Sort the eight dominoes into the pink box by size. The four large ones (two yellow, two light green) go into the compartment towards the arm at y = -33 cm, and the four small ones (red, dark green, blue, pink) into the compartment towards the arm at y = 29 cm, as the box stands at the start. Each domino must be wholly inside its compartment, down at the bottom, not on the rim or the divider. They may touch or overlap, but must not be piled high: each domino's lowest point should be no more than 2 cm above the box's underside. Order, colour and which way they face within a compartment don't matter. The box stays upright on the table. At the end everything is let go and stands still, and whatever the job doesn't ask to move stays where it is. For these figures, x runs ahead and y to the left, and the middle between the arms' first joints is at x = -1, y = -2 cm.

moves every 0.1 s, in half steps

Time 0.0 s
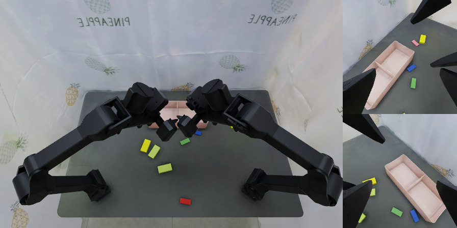C561 R511655340442565550564498577085 L497655338561564547560502420084

R520516507500496493466
R539532515502492487466
R572562525502482468479 L509518499498502504460
R595576532503474457500 L513540502495500512460
R609586536501462446505 L528576500486504527471
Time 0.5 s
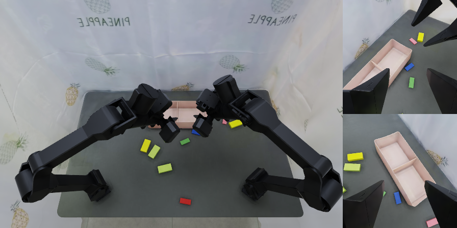C561 R526668345451577541549485586052 L501659337560567544558502418040

R612592537498454441500 L538598498479506540493
R612592537493448440500 L543614498472510551509
R611590535490444439500 L543616498469512558500
R611588535486442444500 L538618498467514559500
R613588536484442449500 L535620496464514558500
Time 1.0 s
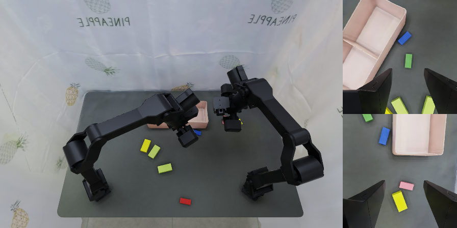C561 R554691354481597514494484599051 L511687337525595518548504413041

R612588537482448457500 L526618497468512549500
R608588534482454464500 L517614497473510541500
R575572526487470478500 L509586499484508523500
R547558517492482486500 L505560501493504511500
R518528508497492495500 L501528502
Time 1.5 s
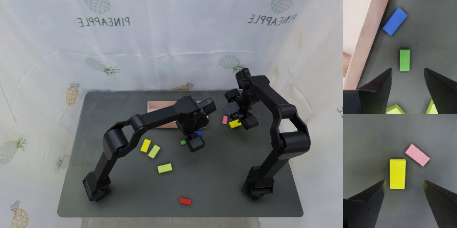C561 R572709359498600499464500593051 L514709336502600501542500409041

R508508502 L498508501
R504496502
R504496502
R504496502
R503496501
hold
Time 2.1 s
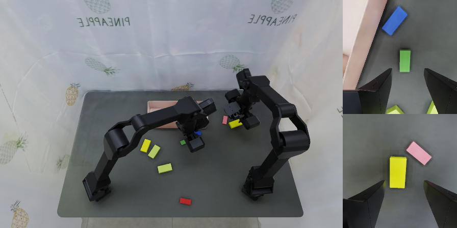C561 R573710360499600499462501592051 L514710336501600501542500409041

hold
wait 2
L497524499
L493546500499500503500
L495556499
L498550501
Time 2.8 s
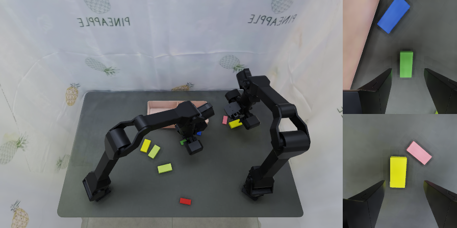C561 R573710360499600499462501592051 L513718336500600500542500409041

L501536502
L503524501
L501512502500500500460
L500506500500500500460
L500502500500500500474
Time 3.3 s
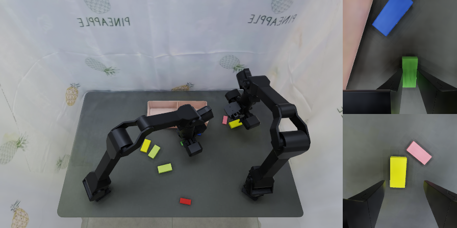C561 R573710360499600499462501592051 L513723336500600500542500409015

L500500500500500500485
L498500501500500500485
L500500500500500500485
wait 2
R504524495 L500478500
R507546489497500499500 L498456501
R508554491 L492424514500506500490
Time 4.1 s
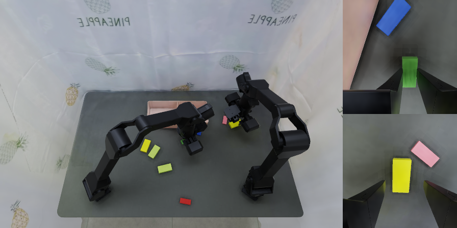C561 R574715358499600498462502593051 L513717336500600500542500409015

R506552494 L484402523500512500490
R503538498 L461410555502524499490
R500526500 L443430582502532499490
R499510503501500497460 L433462599500536500490
R500504500499500498460 L430480603500538500490
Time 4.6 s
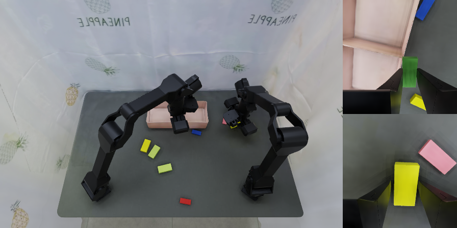C561 R575722357500600498462502592030 L501700354500600500519500402015

R500502500500500500464 L441516590500534500490
R501502502500500500476 L455542577503530501490
R500500500500500500477 L479572543501520502490
R499500503500500500477 L496588521500512500490
L506576506
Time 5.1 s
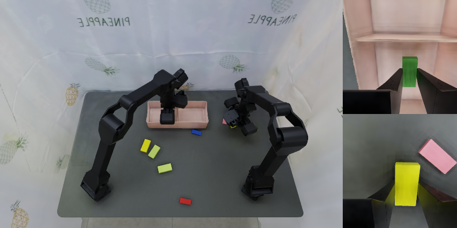C561 R575722357500600498462502592024 L494712367500600500500500400015

L505556501
L504534500
L501524497
L503510501500500500514
L502504499498500501512
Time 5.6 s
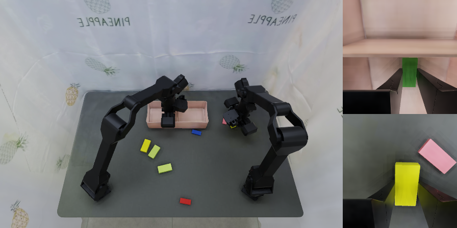C561 R575722358500600498462502593024 L494721367500600500499500400023

L503500501500500500511
hold
hold
hold
hold
R497478499 L496478498
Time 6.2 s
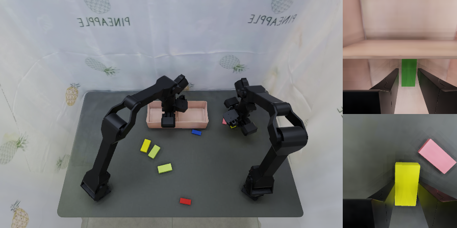C561 R575722358500600498462502593024 L495721367500600500499500400024

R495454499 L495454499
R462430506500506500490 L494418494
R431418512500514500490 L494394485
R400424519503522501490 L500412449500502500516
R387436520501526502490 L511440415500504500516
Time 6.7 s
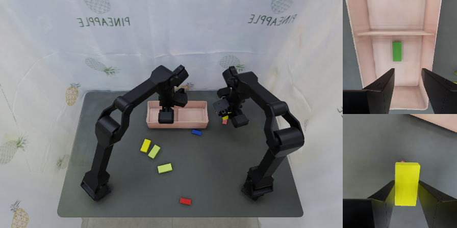C561 R560706361501600498472502596016 L494701361500600500498500400039

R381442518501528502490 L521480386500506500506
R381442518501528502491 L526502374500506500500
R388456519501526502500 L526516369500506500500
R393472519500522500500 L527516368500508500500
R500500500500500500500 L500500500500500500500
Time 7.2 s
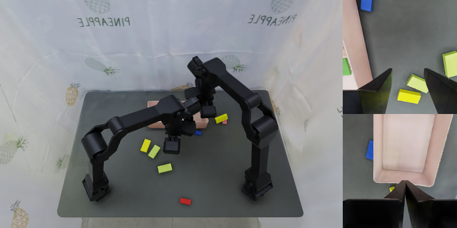C561 R533696365501600498492502600000 L500702332500600499493499400041

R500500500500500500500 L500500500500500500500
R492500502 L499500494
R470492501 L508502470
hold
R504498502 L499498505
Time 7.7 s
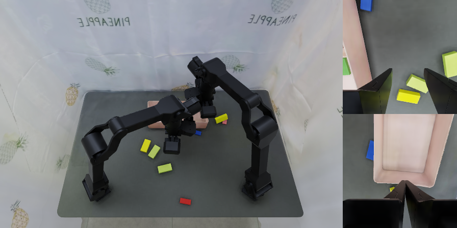C561 R533697365501600498492502600000 L500702332500600500493499400041

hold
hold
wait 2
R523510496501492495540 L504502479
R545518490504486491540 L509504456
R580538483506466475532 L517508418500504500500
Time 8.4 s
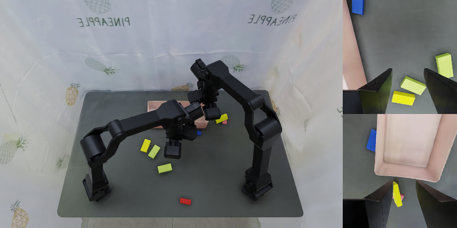C561 R538698364504600499488502599030 L501702328500600500492500400041

R605548481509452464510 L521514393
R587550486507460468500 L524514375500506500500
R558546492502478480500 L525516372499506498500
R524524498500492493500 L525514372499506498500
R506508499 L525514372500508500500
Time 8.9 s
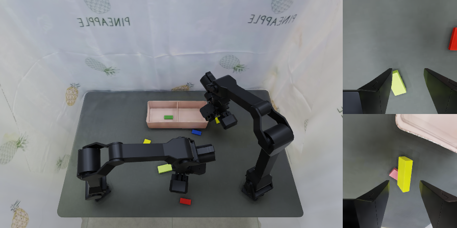C561 R555708361522597506462503592039 L507706295501600500486500401041

L525514376
L525518379500504500500
L517526414
L511532447500502500500
L504522479
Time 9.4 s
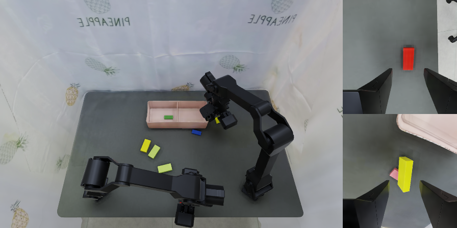C561 R555708361522597506462503592039 L512711273501600500483500401041

L501506495
hold
hold
hold
hold
R507520508479506496500 L500520500
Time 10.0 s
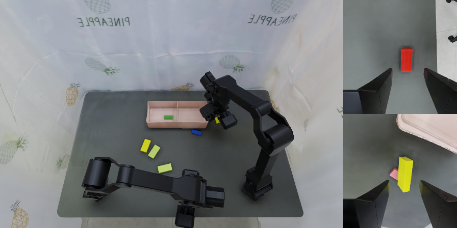C561 R555709362522597504462504592039 L512712273501600500483500401041

R513540514455512489500 L498540501
R515546510456512491500 L500548500
R512546500466508494500 L500544500
R508534498485504497500 L500530500
R505524497 L500520500
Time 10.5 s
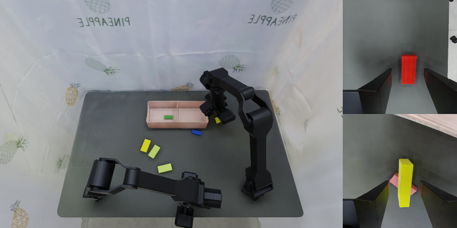C561 R558718363527593477471531590039 L512721273501600500483500401041

R502512496500500500461 L500510500500500500460
R501506497500498500461 L500506500500500500460
R501502497499498498475 L500502500500500500474
R499500498499500498490 L500502500500500500485
R500500500500500500491 L499502498500500500486
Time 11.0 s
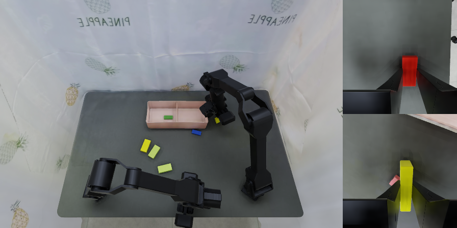C561 R558719363527593477470531590010 L512722273501600500483501401015

R500500500500500500490 L500500500500500500486
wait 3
R496480505
R489460509
R476424519510502506491
R469400523518502508491
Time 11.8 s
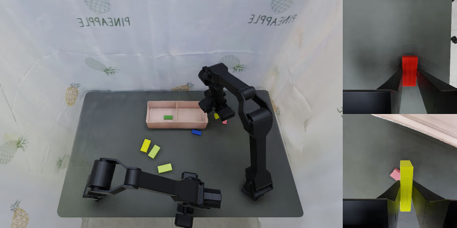C561 R555709365526595481470527592010 L512722273501600500483501401015

R445396529532512516491
R425406530539522523491
R402446527533530525491
R391478524523532524491
R415532517519528521491
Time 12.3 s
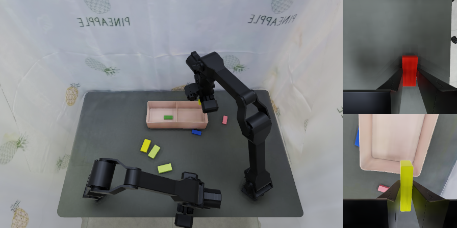C561 R534695372508600503489498599010 L512722273501600500483501401015

R442566515524522521491
R477592509517514513491
R497596506508508507491
R505576501
R507554500
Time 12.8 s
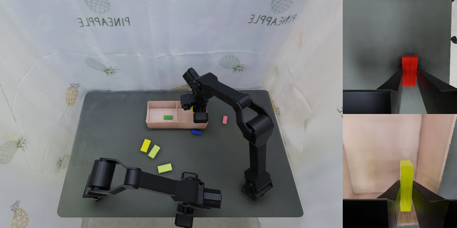C561 R530715373501599512499488599010 L512722273501600500483501401015

R504532502
R502524499
R502514499500500500514
R502506499500500500510
R500502500500500500509
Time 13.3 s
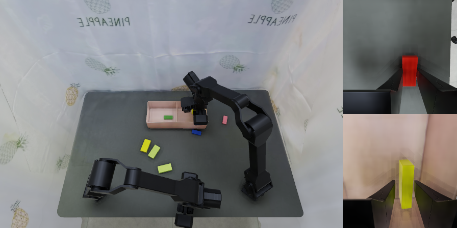C561 R530719373501599512498488599020 L512722273501600500483501401015

R500500500500500500495
hold
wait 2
R497478499
R496458500
R481426490500492500500
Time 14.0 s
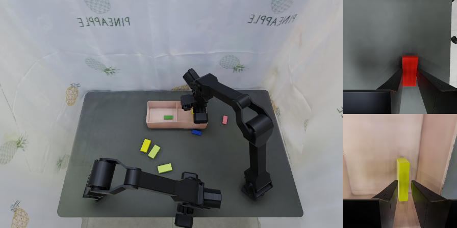C561 R530714373501599512498488599017 L512722273501600500483501401015

R470408476499484498500
R443424450496470498527
R425452428494458494527
R410486413493448492514
R405502409492442493500
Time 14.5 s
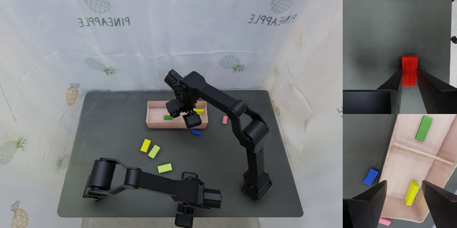C561 R513701358501600509465492593045 L512722273501600500483501401015

R407512408492438493500
R408512410493436495500
R407512408494438497500
R407512408492442498500
R414520416493450500500
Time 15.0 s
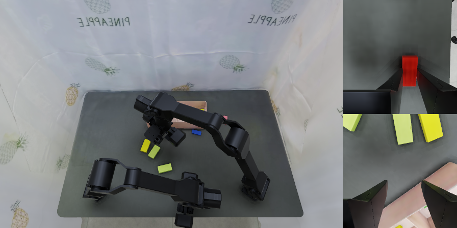C561 R490704335501600502423500563045 L512722273501600500483501401015

R421528421495458499500
R448538451497474499500
R474544476500486500500
R493528492
R497510499
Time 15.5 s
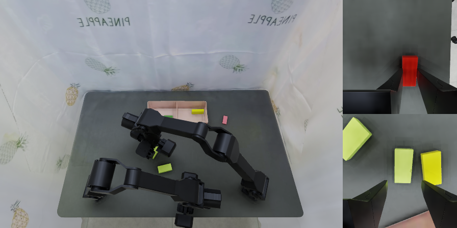C561 R480713326501600500413501549045 L512722273501600500483501401015

hold
hold
hold
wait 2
R499518498
R499538498
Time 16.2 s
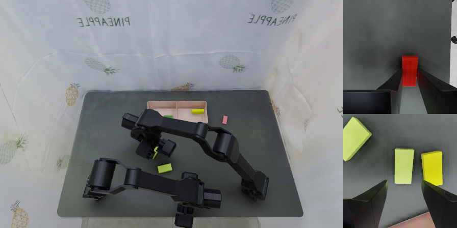C561 R480715326501600500413501549045 L512722273501600500483501401015

R501544497
R501542497
R500528500
R500522500
R500512500498500501460
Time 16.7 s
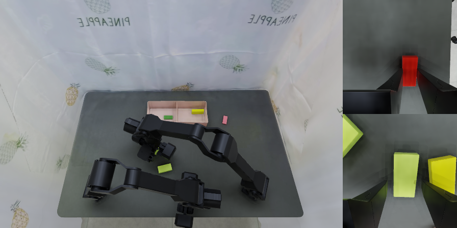C561 R480722326501600500413501549037 L512722273501600500483501401015

R502506499498500501460
R502502499500500500471
R502502499500500500477
R500502500500498500477
R502502499499500498477
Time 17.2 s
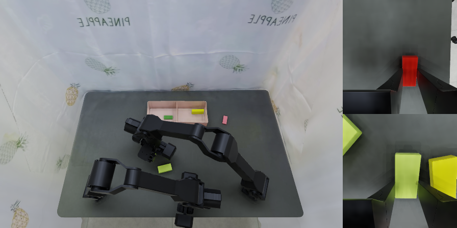C561 R481723326501600500413501549024 L512722273501600500483501401015

hold
hold
hold
R503476501
R504452502
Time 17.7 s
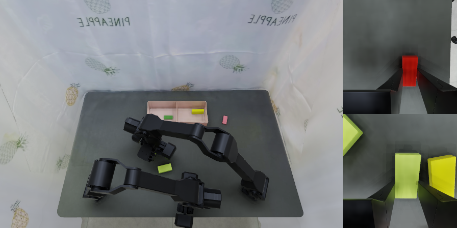C561 R481720326501600499413501549024 L512722273501600500483501401015

R529428522500514500490
R555416542501528497490
R584434565500546496490
R600456576501556495490
R610470582502564492490
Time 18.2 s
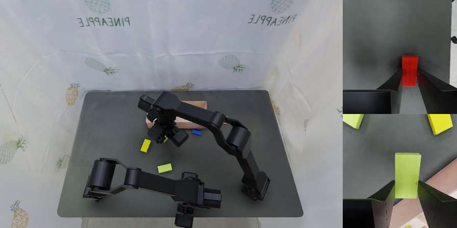C561 R498705340504600499434503575024 L512722273501600500483501401015

R611474583502568492490
R610474582503568494490
R610474582503566494490
R604496576505558493490
R596518569506550494490
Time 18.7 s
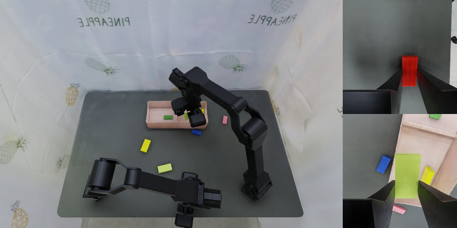C561 R525701359511599499484503599024 L512722273501600500483501401015

R566558545504536495490
R537586524503526498490
R516582507500512500490
R509562504
R504538502
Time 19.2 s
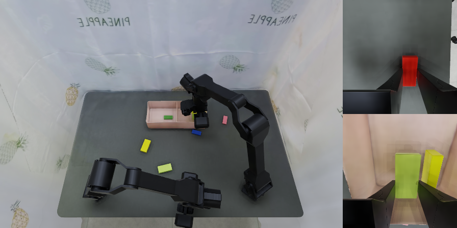C561 R533716364512599499499501600024 L512722273501600500483501401015

R502526499
R500512500500500500514
R500506500500500500513
R500502500500500500512
hold
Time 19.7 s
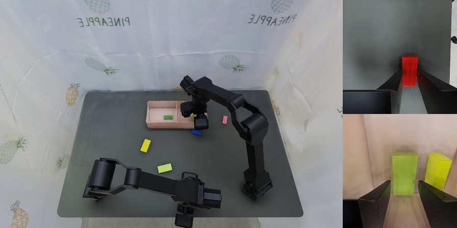C561 R533720364512599499499501600035 L512722273501600500483501401015

hold
hold
hold
R499478498 L497480506
R497456499 L493458516
R496426500503516501500 L481450559500498500490
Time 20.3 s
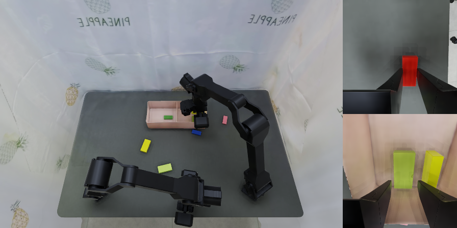C561 R532714364512599499500501600034 L511717275501600500484501401015

R497406499504534502500 L468456600
R521424500506562506500 L461468627500496500490
R543450498507580508500 L460472630502494499490
R555484498507588508507 L458472631502494499490
R555502498507588508507 L456472632500494500490
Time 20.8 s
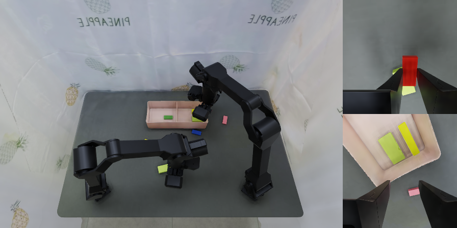C561 R540701364508600499556496583039 L501709307501600501489501401015

R554514497505586509500 L457472634500494500490
R553518499504586507500 L458472631500494500490
R551520500504588507500 L458472631502494499490
R551522500504588507500 L458472631500494500490
R556526497502588508500 L457472634500494500490
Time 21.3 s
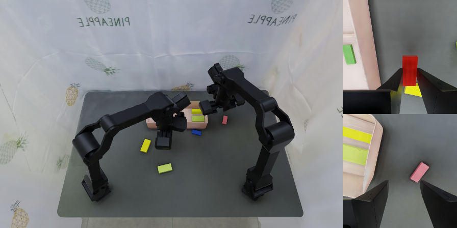C561 R553706363503600499598497520041 L491703340501600501495501400015

R561530497501588509500 L456472632501494502490
R548536500501568506500 L459492624501494502490
R535540500500548504500 L461512615
R514524501501520502500 L471556577500496500490
R505508501500508500500 L480586542
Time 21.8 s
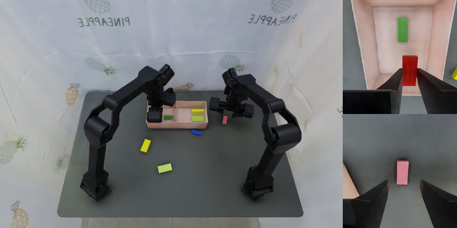C561 R562713363500600499597500476041 L481708366501600501499501400015

L492584514
L494566506
L497540502
L498526501
L498512501500500500514
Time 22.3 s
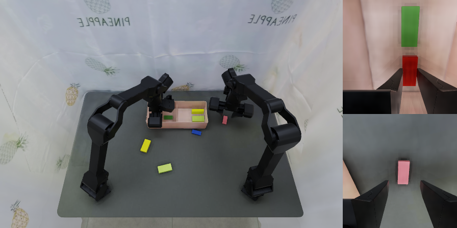C561 R562713363500600499597500476041 L480720367500600500499500400015

L500506500500500500512
L500502500500500500511
hold
hold
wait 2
R500518500 L502478499
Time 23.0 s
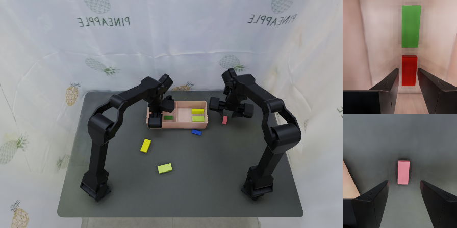C561 R562713363500600499597500476041 L480721368501600501499501400024

R500538500 L503456498
R500544500 L507422496
R500540500 L510400489502498499500
R500530500 L514412460502494499526
R500522500 L516438428499492498526
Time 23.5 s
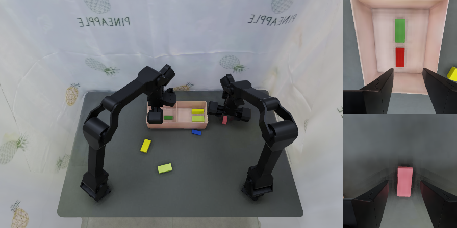C561 R562722363500600499597500476041 L482702362501600501501501400046

R500512500501500502460 L518478399497488499513
R500506500500500500460 L518502383500486500500
R500502500500500500474 L517518374500484500500
R500500500500500500486 L518520376499484498500
R499502498500500500486 L516522377499484498500
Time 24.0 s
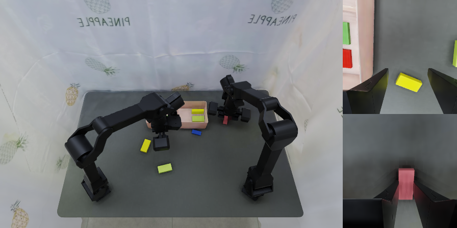C561 R562723363500600499597500476015 L487703333501600501513501401051

R500500500500500500486 L517522374500484500500
L517522379500486500500
L515524387500488500500
L510528422499492498500
L507532452
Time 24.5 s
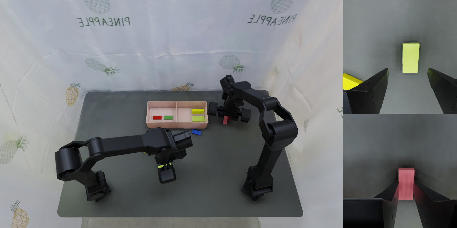C561 R562723363500600499597500476015 L490709307501600501523501403051

L502520480
L502506492
hold
hold
hold
R500478500 L501518502
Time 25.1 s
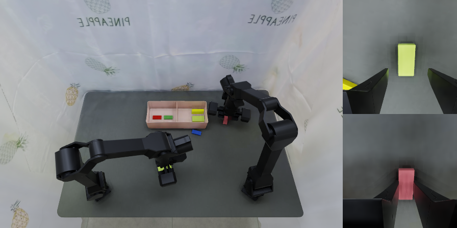C561 R562723363500600500597500476015 L491712305501600501523501403051

R499456498 L501538502
R484422500500486500490 L500546500
R469402499500472500490 L500540500
R429408502502448499490 L500530500
R400428503502432499490 L500520500
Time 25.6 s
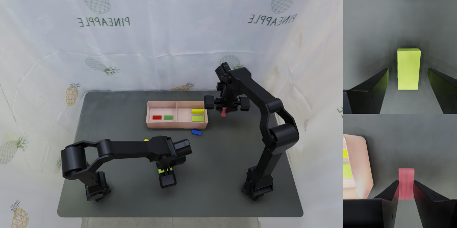C561 R552703364500600500600500501015 L491721305501600501523501403051

R381456502499418498490 L501510502500498500460
R379474503499412498490 L500506500499498503460
R380482505501410497490 L500502500499500503463
R385482505502410499490 L500500500500500500476
R385482505504410500490 L502500499500500500476
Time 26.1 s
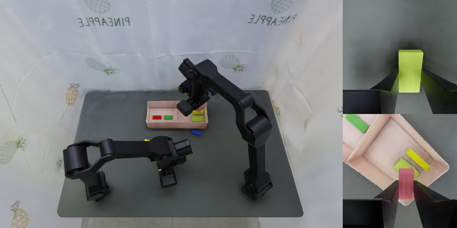C561 R523697365500600500571500570015 L491721306501600501524501403024

R385482505504412500490 L499502498500500500476
R380488505514414504490
R377492507521418513490
R399526506517432509490
R427554506510446501490
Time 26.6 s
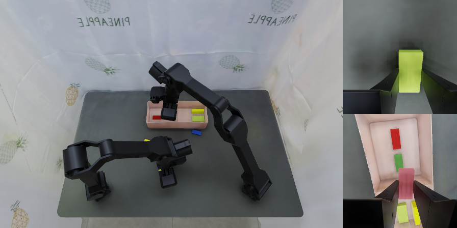C561 R496699366491599508510493599015 L491721305501600501524501403024

R467584503497468490490
R493598500488482484490
R505582501487494486490
R507558500489498490490
R503534501495498496490
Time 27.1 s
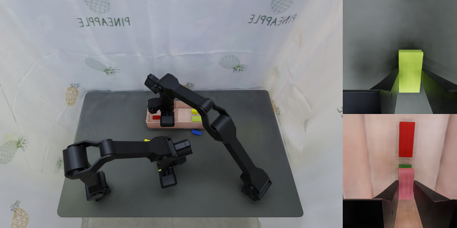C561 R494718366500600499499501600015 L491721305501600501524501403024

R501522502
R502512499500500500514
R502506499500500500512
R500500500500500500512
hold
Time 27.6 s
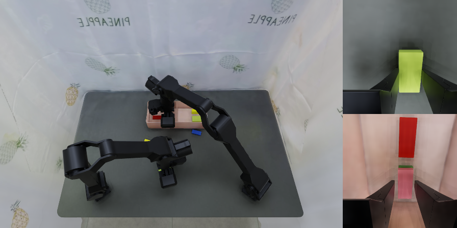C561 R494720366500600499499501600026 L491721306501600501524501403024

hold
hold
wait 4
R497478499503500501500
R497454499505500504500
R512420493506510506500
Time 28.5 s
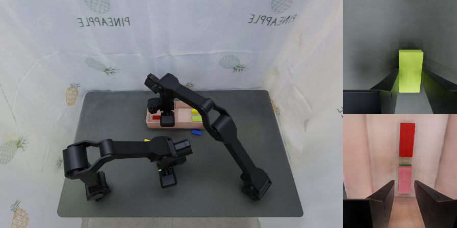C561 R494716366499600500498500600026 L491721306501600501524501403024

R528398488507520508500
R567416475500536500540
R603442463492548491540
R625472460493560492530
R629484459501564497508
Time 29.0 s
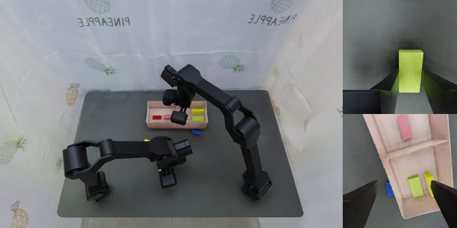C561 R515697359502600501536499593070 L491721306501600501524501403024

R629492459505570501500 L502476508
R629492459505574501500 L505454516
R629490459506578503500 L524440558501506497490
R631490458506580503500 L540440597501510497490
R631490458506580503500 L550444621501514495490
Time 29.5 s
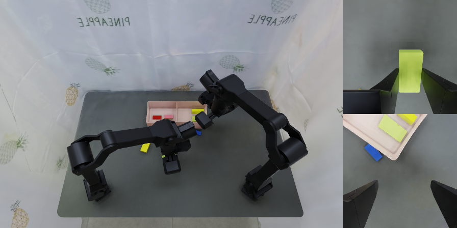C561 R547694348503600506586494550070 L496710319502600501520501402024

R629490459507580505500 L551448623501516495490
R629488459509578504500 L552450625501516495490
R630490457507574505500 L552448625502516496490
R632490456507568505500 L552450625505516493490
R632490456507564505500 L552454625507516489490
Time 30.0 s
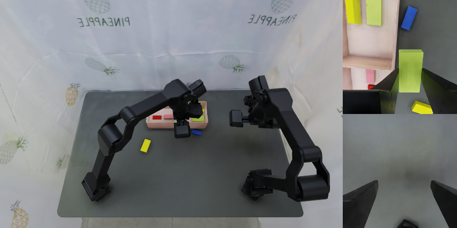C561 R580690338506599511599496487070 L510699351507600502506502400024

R626488459506556503500 L544484611513512486490
R622488459505548504500 L536514597517510481490
R593490469504532502500 L519560561506506494490
R568494477504520502500 L503596529492504509490
R532496491503508501500 L495588507487504514490
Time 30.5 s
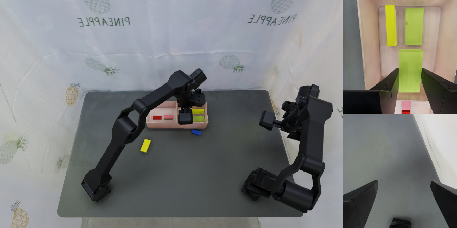C561 R604688331506599512590500457070 L514711367510599503500503400024

R511498498 L495568503490502511490
L499538503
L498524501
L500512500502500499514
L500504500502500499512
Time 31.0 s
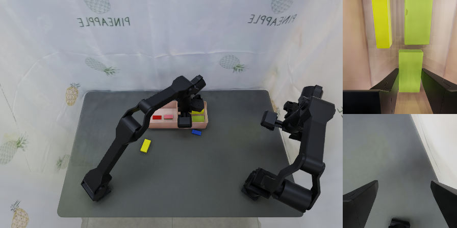C561 R604688331506599513590500457070 L514720367506600500499500400031

L499498503500500500512
L501496502
hold
hold
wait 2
L503472501502500496500
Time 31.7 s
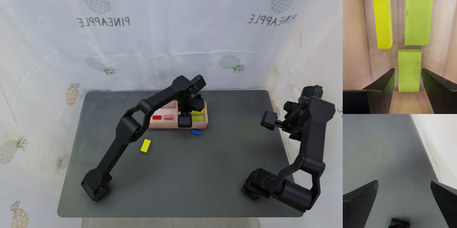C561 R604688331506599513590500457070 L514719367507600500499500400034

L504446500506500494500
L513412483510474489500
L520390467514450487500
L526418441509422492530
L524450426504408495530
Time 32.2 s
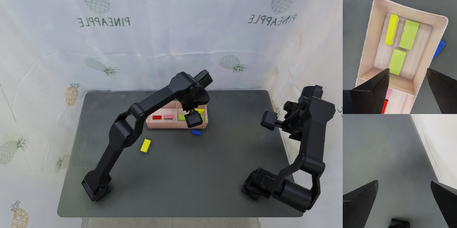C561 R604688331506599513590500457070 L518699359511599513537508408058

L523488417505402488517
L524504419511404480500
L527534431514408473500
L529560446513410471500
L523570475509438479500
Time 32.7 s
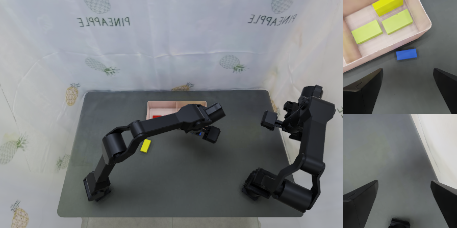C561 R604688331506599513590500457070 L525706341510594532593502463066

L515566503505466488500
L506536510502488496500
L500514504
hold
hold
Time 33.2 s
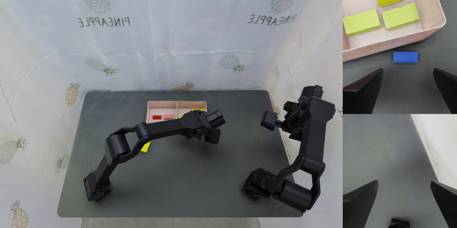C561 R604688331506599513590500457070 L526713342510593535596500472066

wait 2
L501516506
L503534512
L504544514
L505540513
L503530510
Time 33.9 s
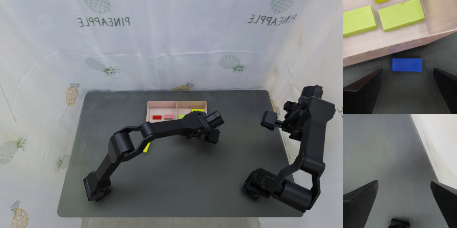C561 R604688331506599513590500457070 L526720345510593535596500473066

L502520508
L500510504498502501460
L500506500498502501460
L502502499499500498460
L500500500500500500462
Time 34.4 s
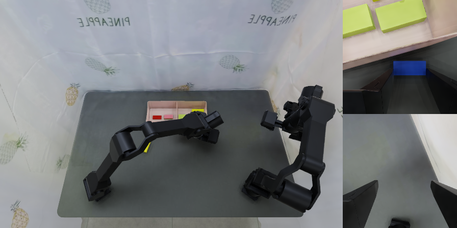C561 R604688331506599513590500457070 L527722346510593534596500472038

L499500498500500500462
L500500500500500500462
hold
L498482492
L494460485
L487426478497498499490
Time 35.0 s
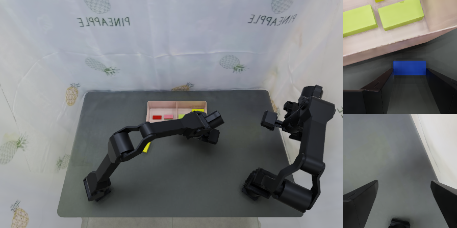C561 R604688331506599513590500457070 L526717344510594534596500472038

L481404472497496499490
L457408497496492500490
L436424526493488500490
L415454561489484502490
L408474577488482503490
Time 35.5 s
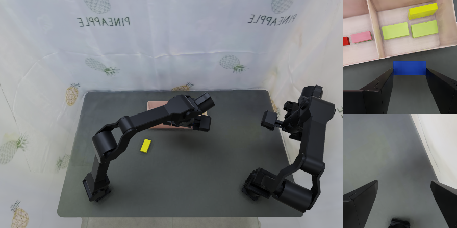C561 R604688331506599513590500457070 L512699349506596528598499482038

L403490584488480503490
L404496586488480503490
L412522579489484502490
L420544574489486502490
L446574550492490502490
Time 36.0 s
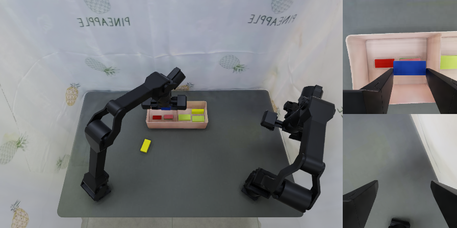C561 R604688331506599513590500457070 L490704369500598519600500497038

L469584530497494502490
L490572511
L498556504
L501534502
L500524500
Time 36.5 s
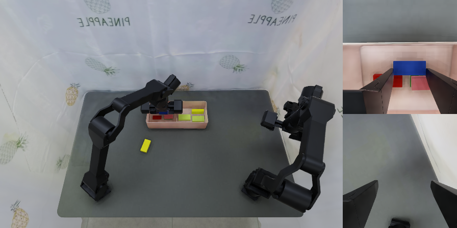C561 R604688331506599513590500457070 L487719371500598518600501499038

L500512500500500500514
L500506500500500500513
L500500500500500500512
hold
hold
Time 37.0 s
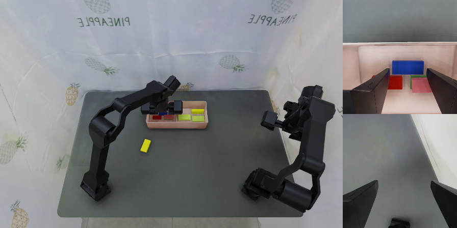C561 R604688331506599513590500457070 L487720371500598518600500499048

hold
hold
L500476500
L500452500
L493424483497504499500
L484408465496508500500
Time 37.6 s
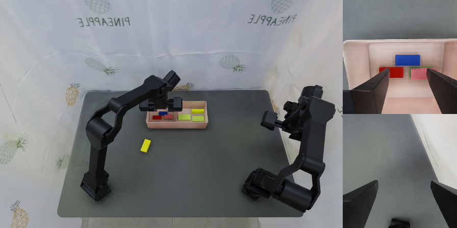C561 R604688331506599513590500457070 L486709369500599517600501498048

L465432428492514502500
L452462398489520504500
L447496381484526505500
L445510377483528503500
L446526383485526502500
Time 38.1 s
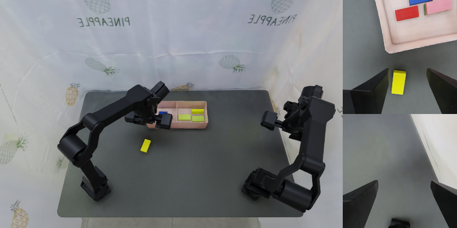C561 R604688331506599513590500457070 L474703343500600506598502478048

L450534390487522501500
L468542429491514501500
L484548465496508500500
L494530490
L499510498
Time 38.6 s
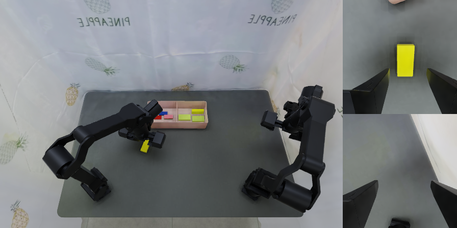C561 R604688331506599513590500457070 L469711331500600500595500469048

hold
hold
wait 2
L500518500
L500538500
L499546498
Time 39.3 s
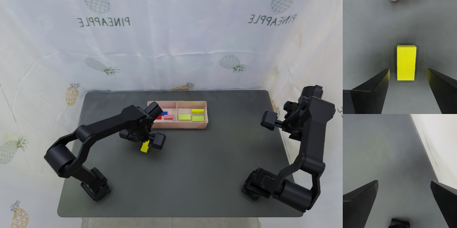C561 R604688331506599513590500457070 L468716331500600500595500469048

L500542500
L499530498
L499522498
L500512500501500502460
L500506500500500500460
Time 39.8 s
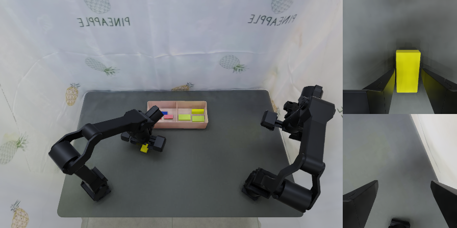C561 R604688331506599513590500457070 L468722331500600501595500469029

L500502500500500500465
L499500498500500500476
L499500498500500500476
L500500500500500500476
L499476498
L500450500
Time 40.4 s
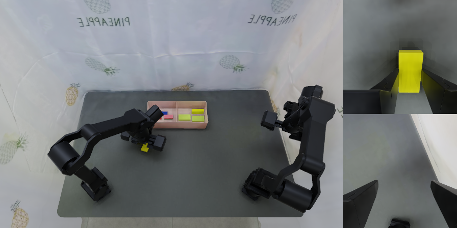C561 R604688331506599513590500457070 L469719331500600501595500469024

L521414516502516499490
L539396528502534499490
L573410554502558496490
L594436570502572496490
L608454578502582496490
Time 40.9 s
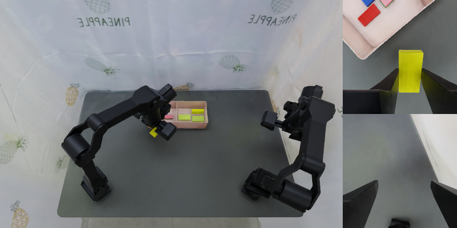C561 R604688331506599513590500457070 L484699343502600501574499433024

L609458580503588498490
L612464581510588494490
L613466582515584489490
L596494574521568485490
L581522564524556481490
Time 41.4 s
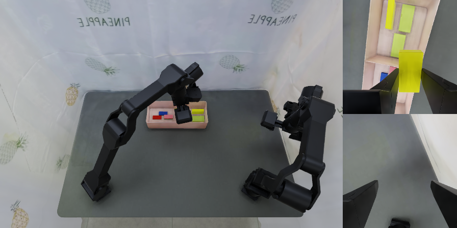C561 R604688331506599513590500457070 L511695362513599508514506401024

L544568539509538495490
L513598518493524511490
L495588503488512516490
L496568500491504512490
L498538501494502506490
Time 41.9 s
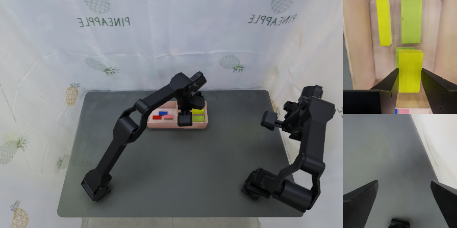C561 R604688331506599513590500457070 L514714366508600501499501400024

L498526501496500505490
L498512501499500503514
L498504501500500500512
L500502500500500500512
hold
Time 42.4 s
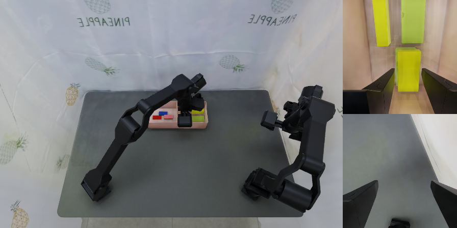C561 R604688331506599513590500457070 L514717366507600500499500400035

hold
hold
hold
L502478499502500496500
L503454501508500493500
L493422488508500493500
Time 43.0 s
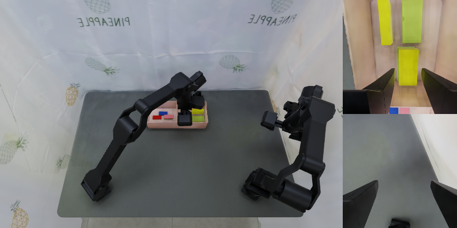C561 R604688331506599513590500457070 L514711366510599503499503400035

L481400479509500495500
L451412455500500507535
L428430440493500516535
L436460445493500516521
L453476458496500509500
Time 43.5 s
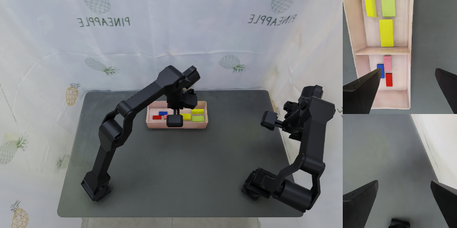C561 R604688331506599513590500457070 L502692355503600502498502400070

L477490481
L492498493
hold
hold
hold
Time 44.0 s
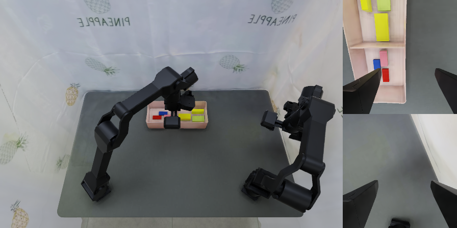C561 R604688331506599513590500457070 L500692353502600501498501400070

hold
hold
hold
hold
hold
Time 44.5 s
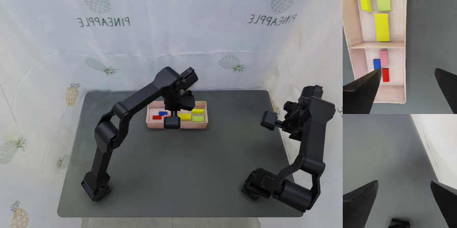C561 R604688331506599513590500457070 L500692353502600501498501400070

hold
hold
hold
hold
hold
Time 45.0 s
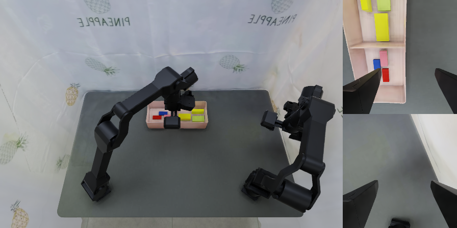C561 R604688331506599513590500457070 L500692353502600501498501400070

done
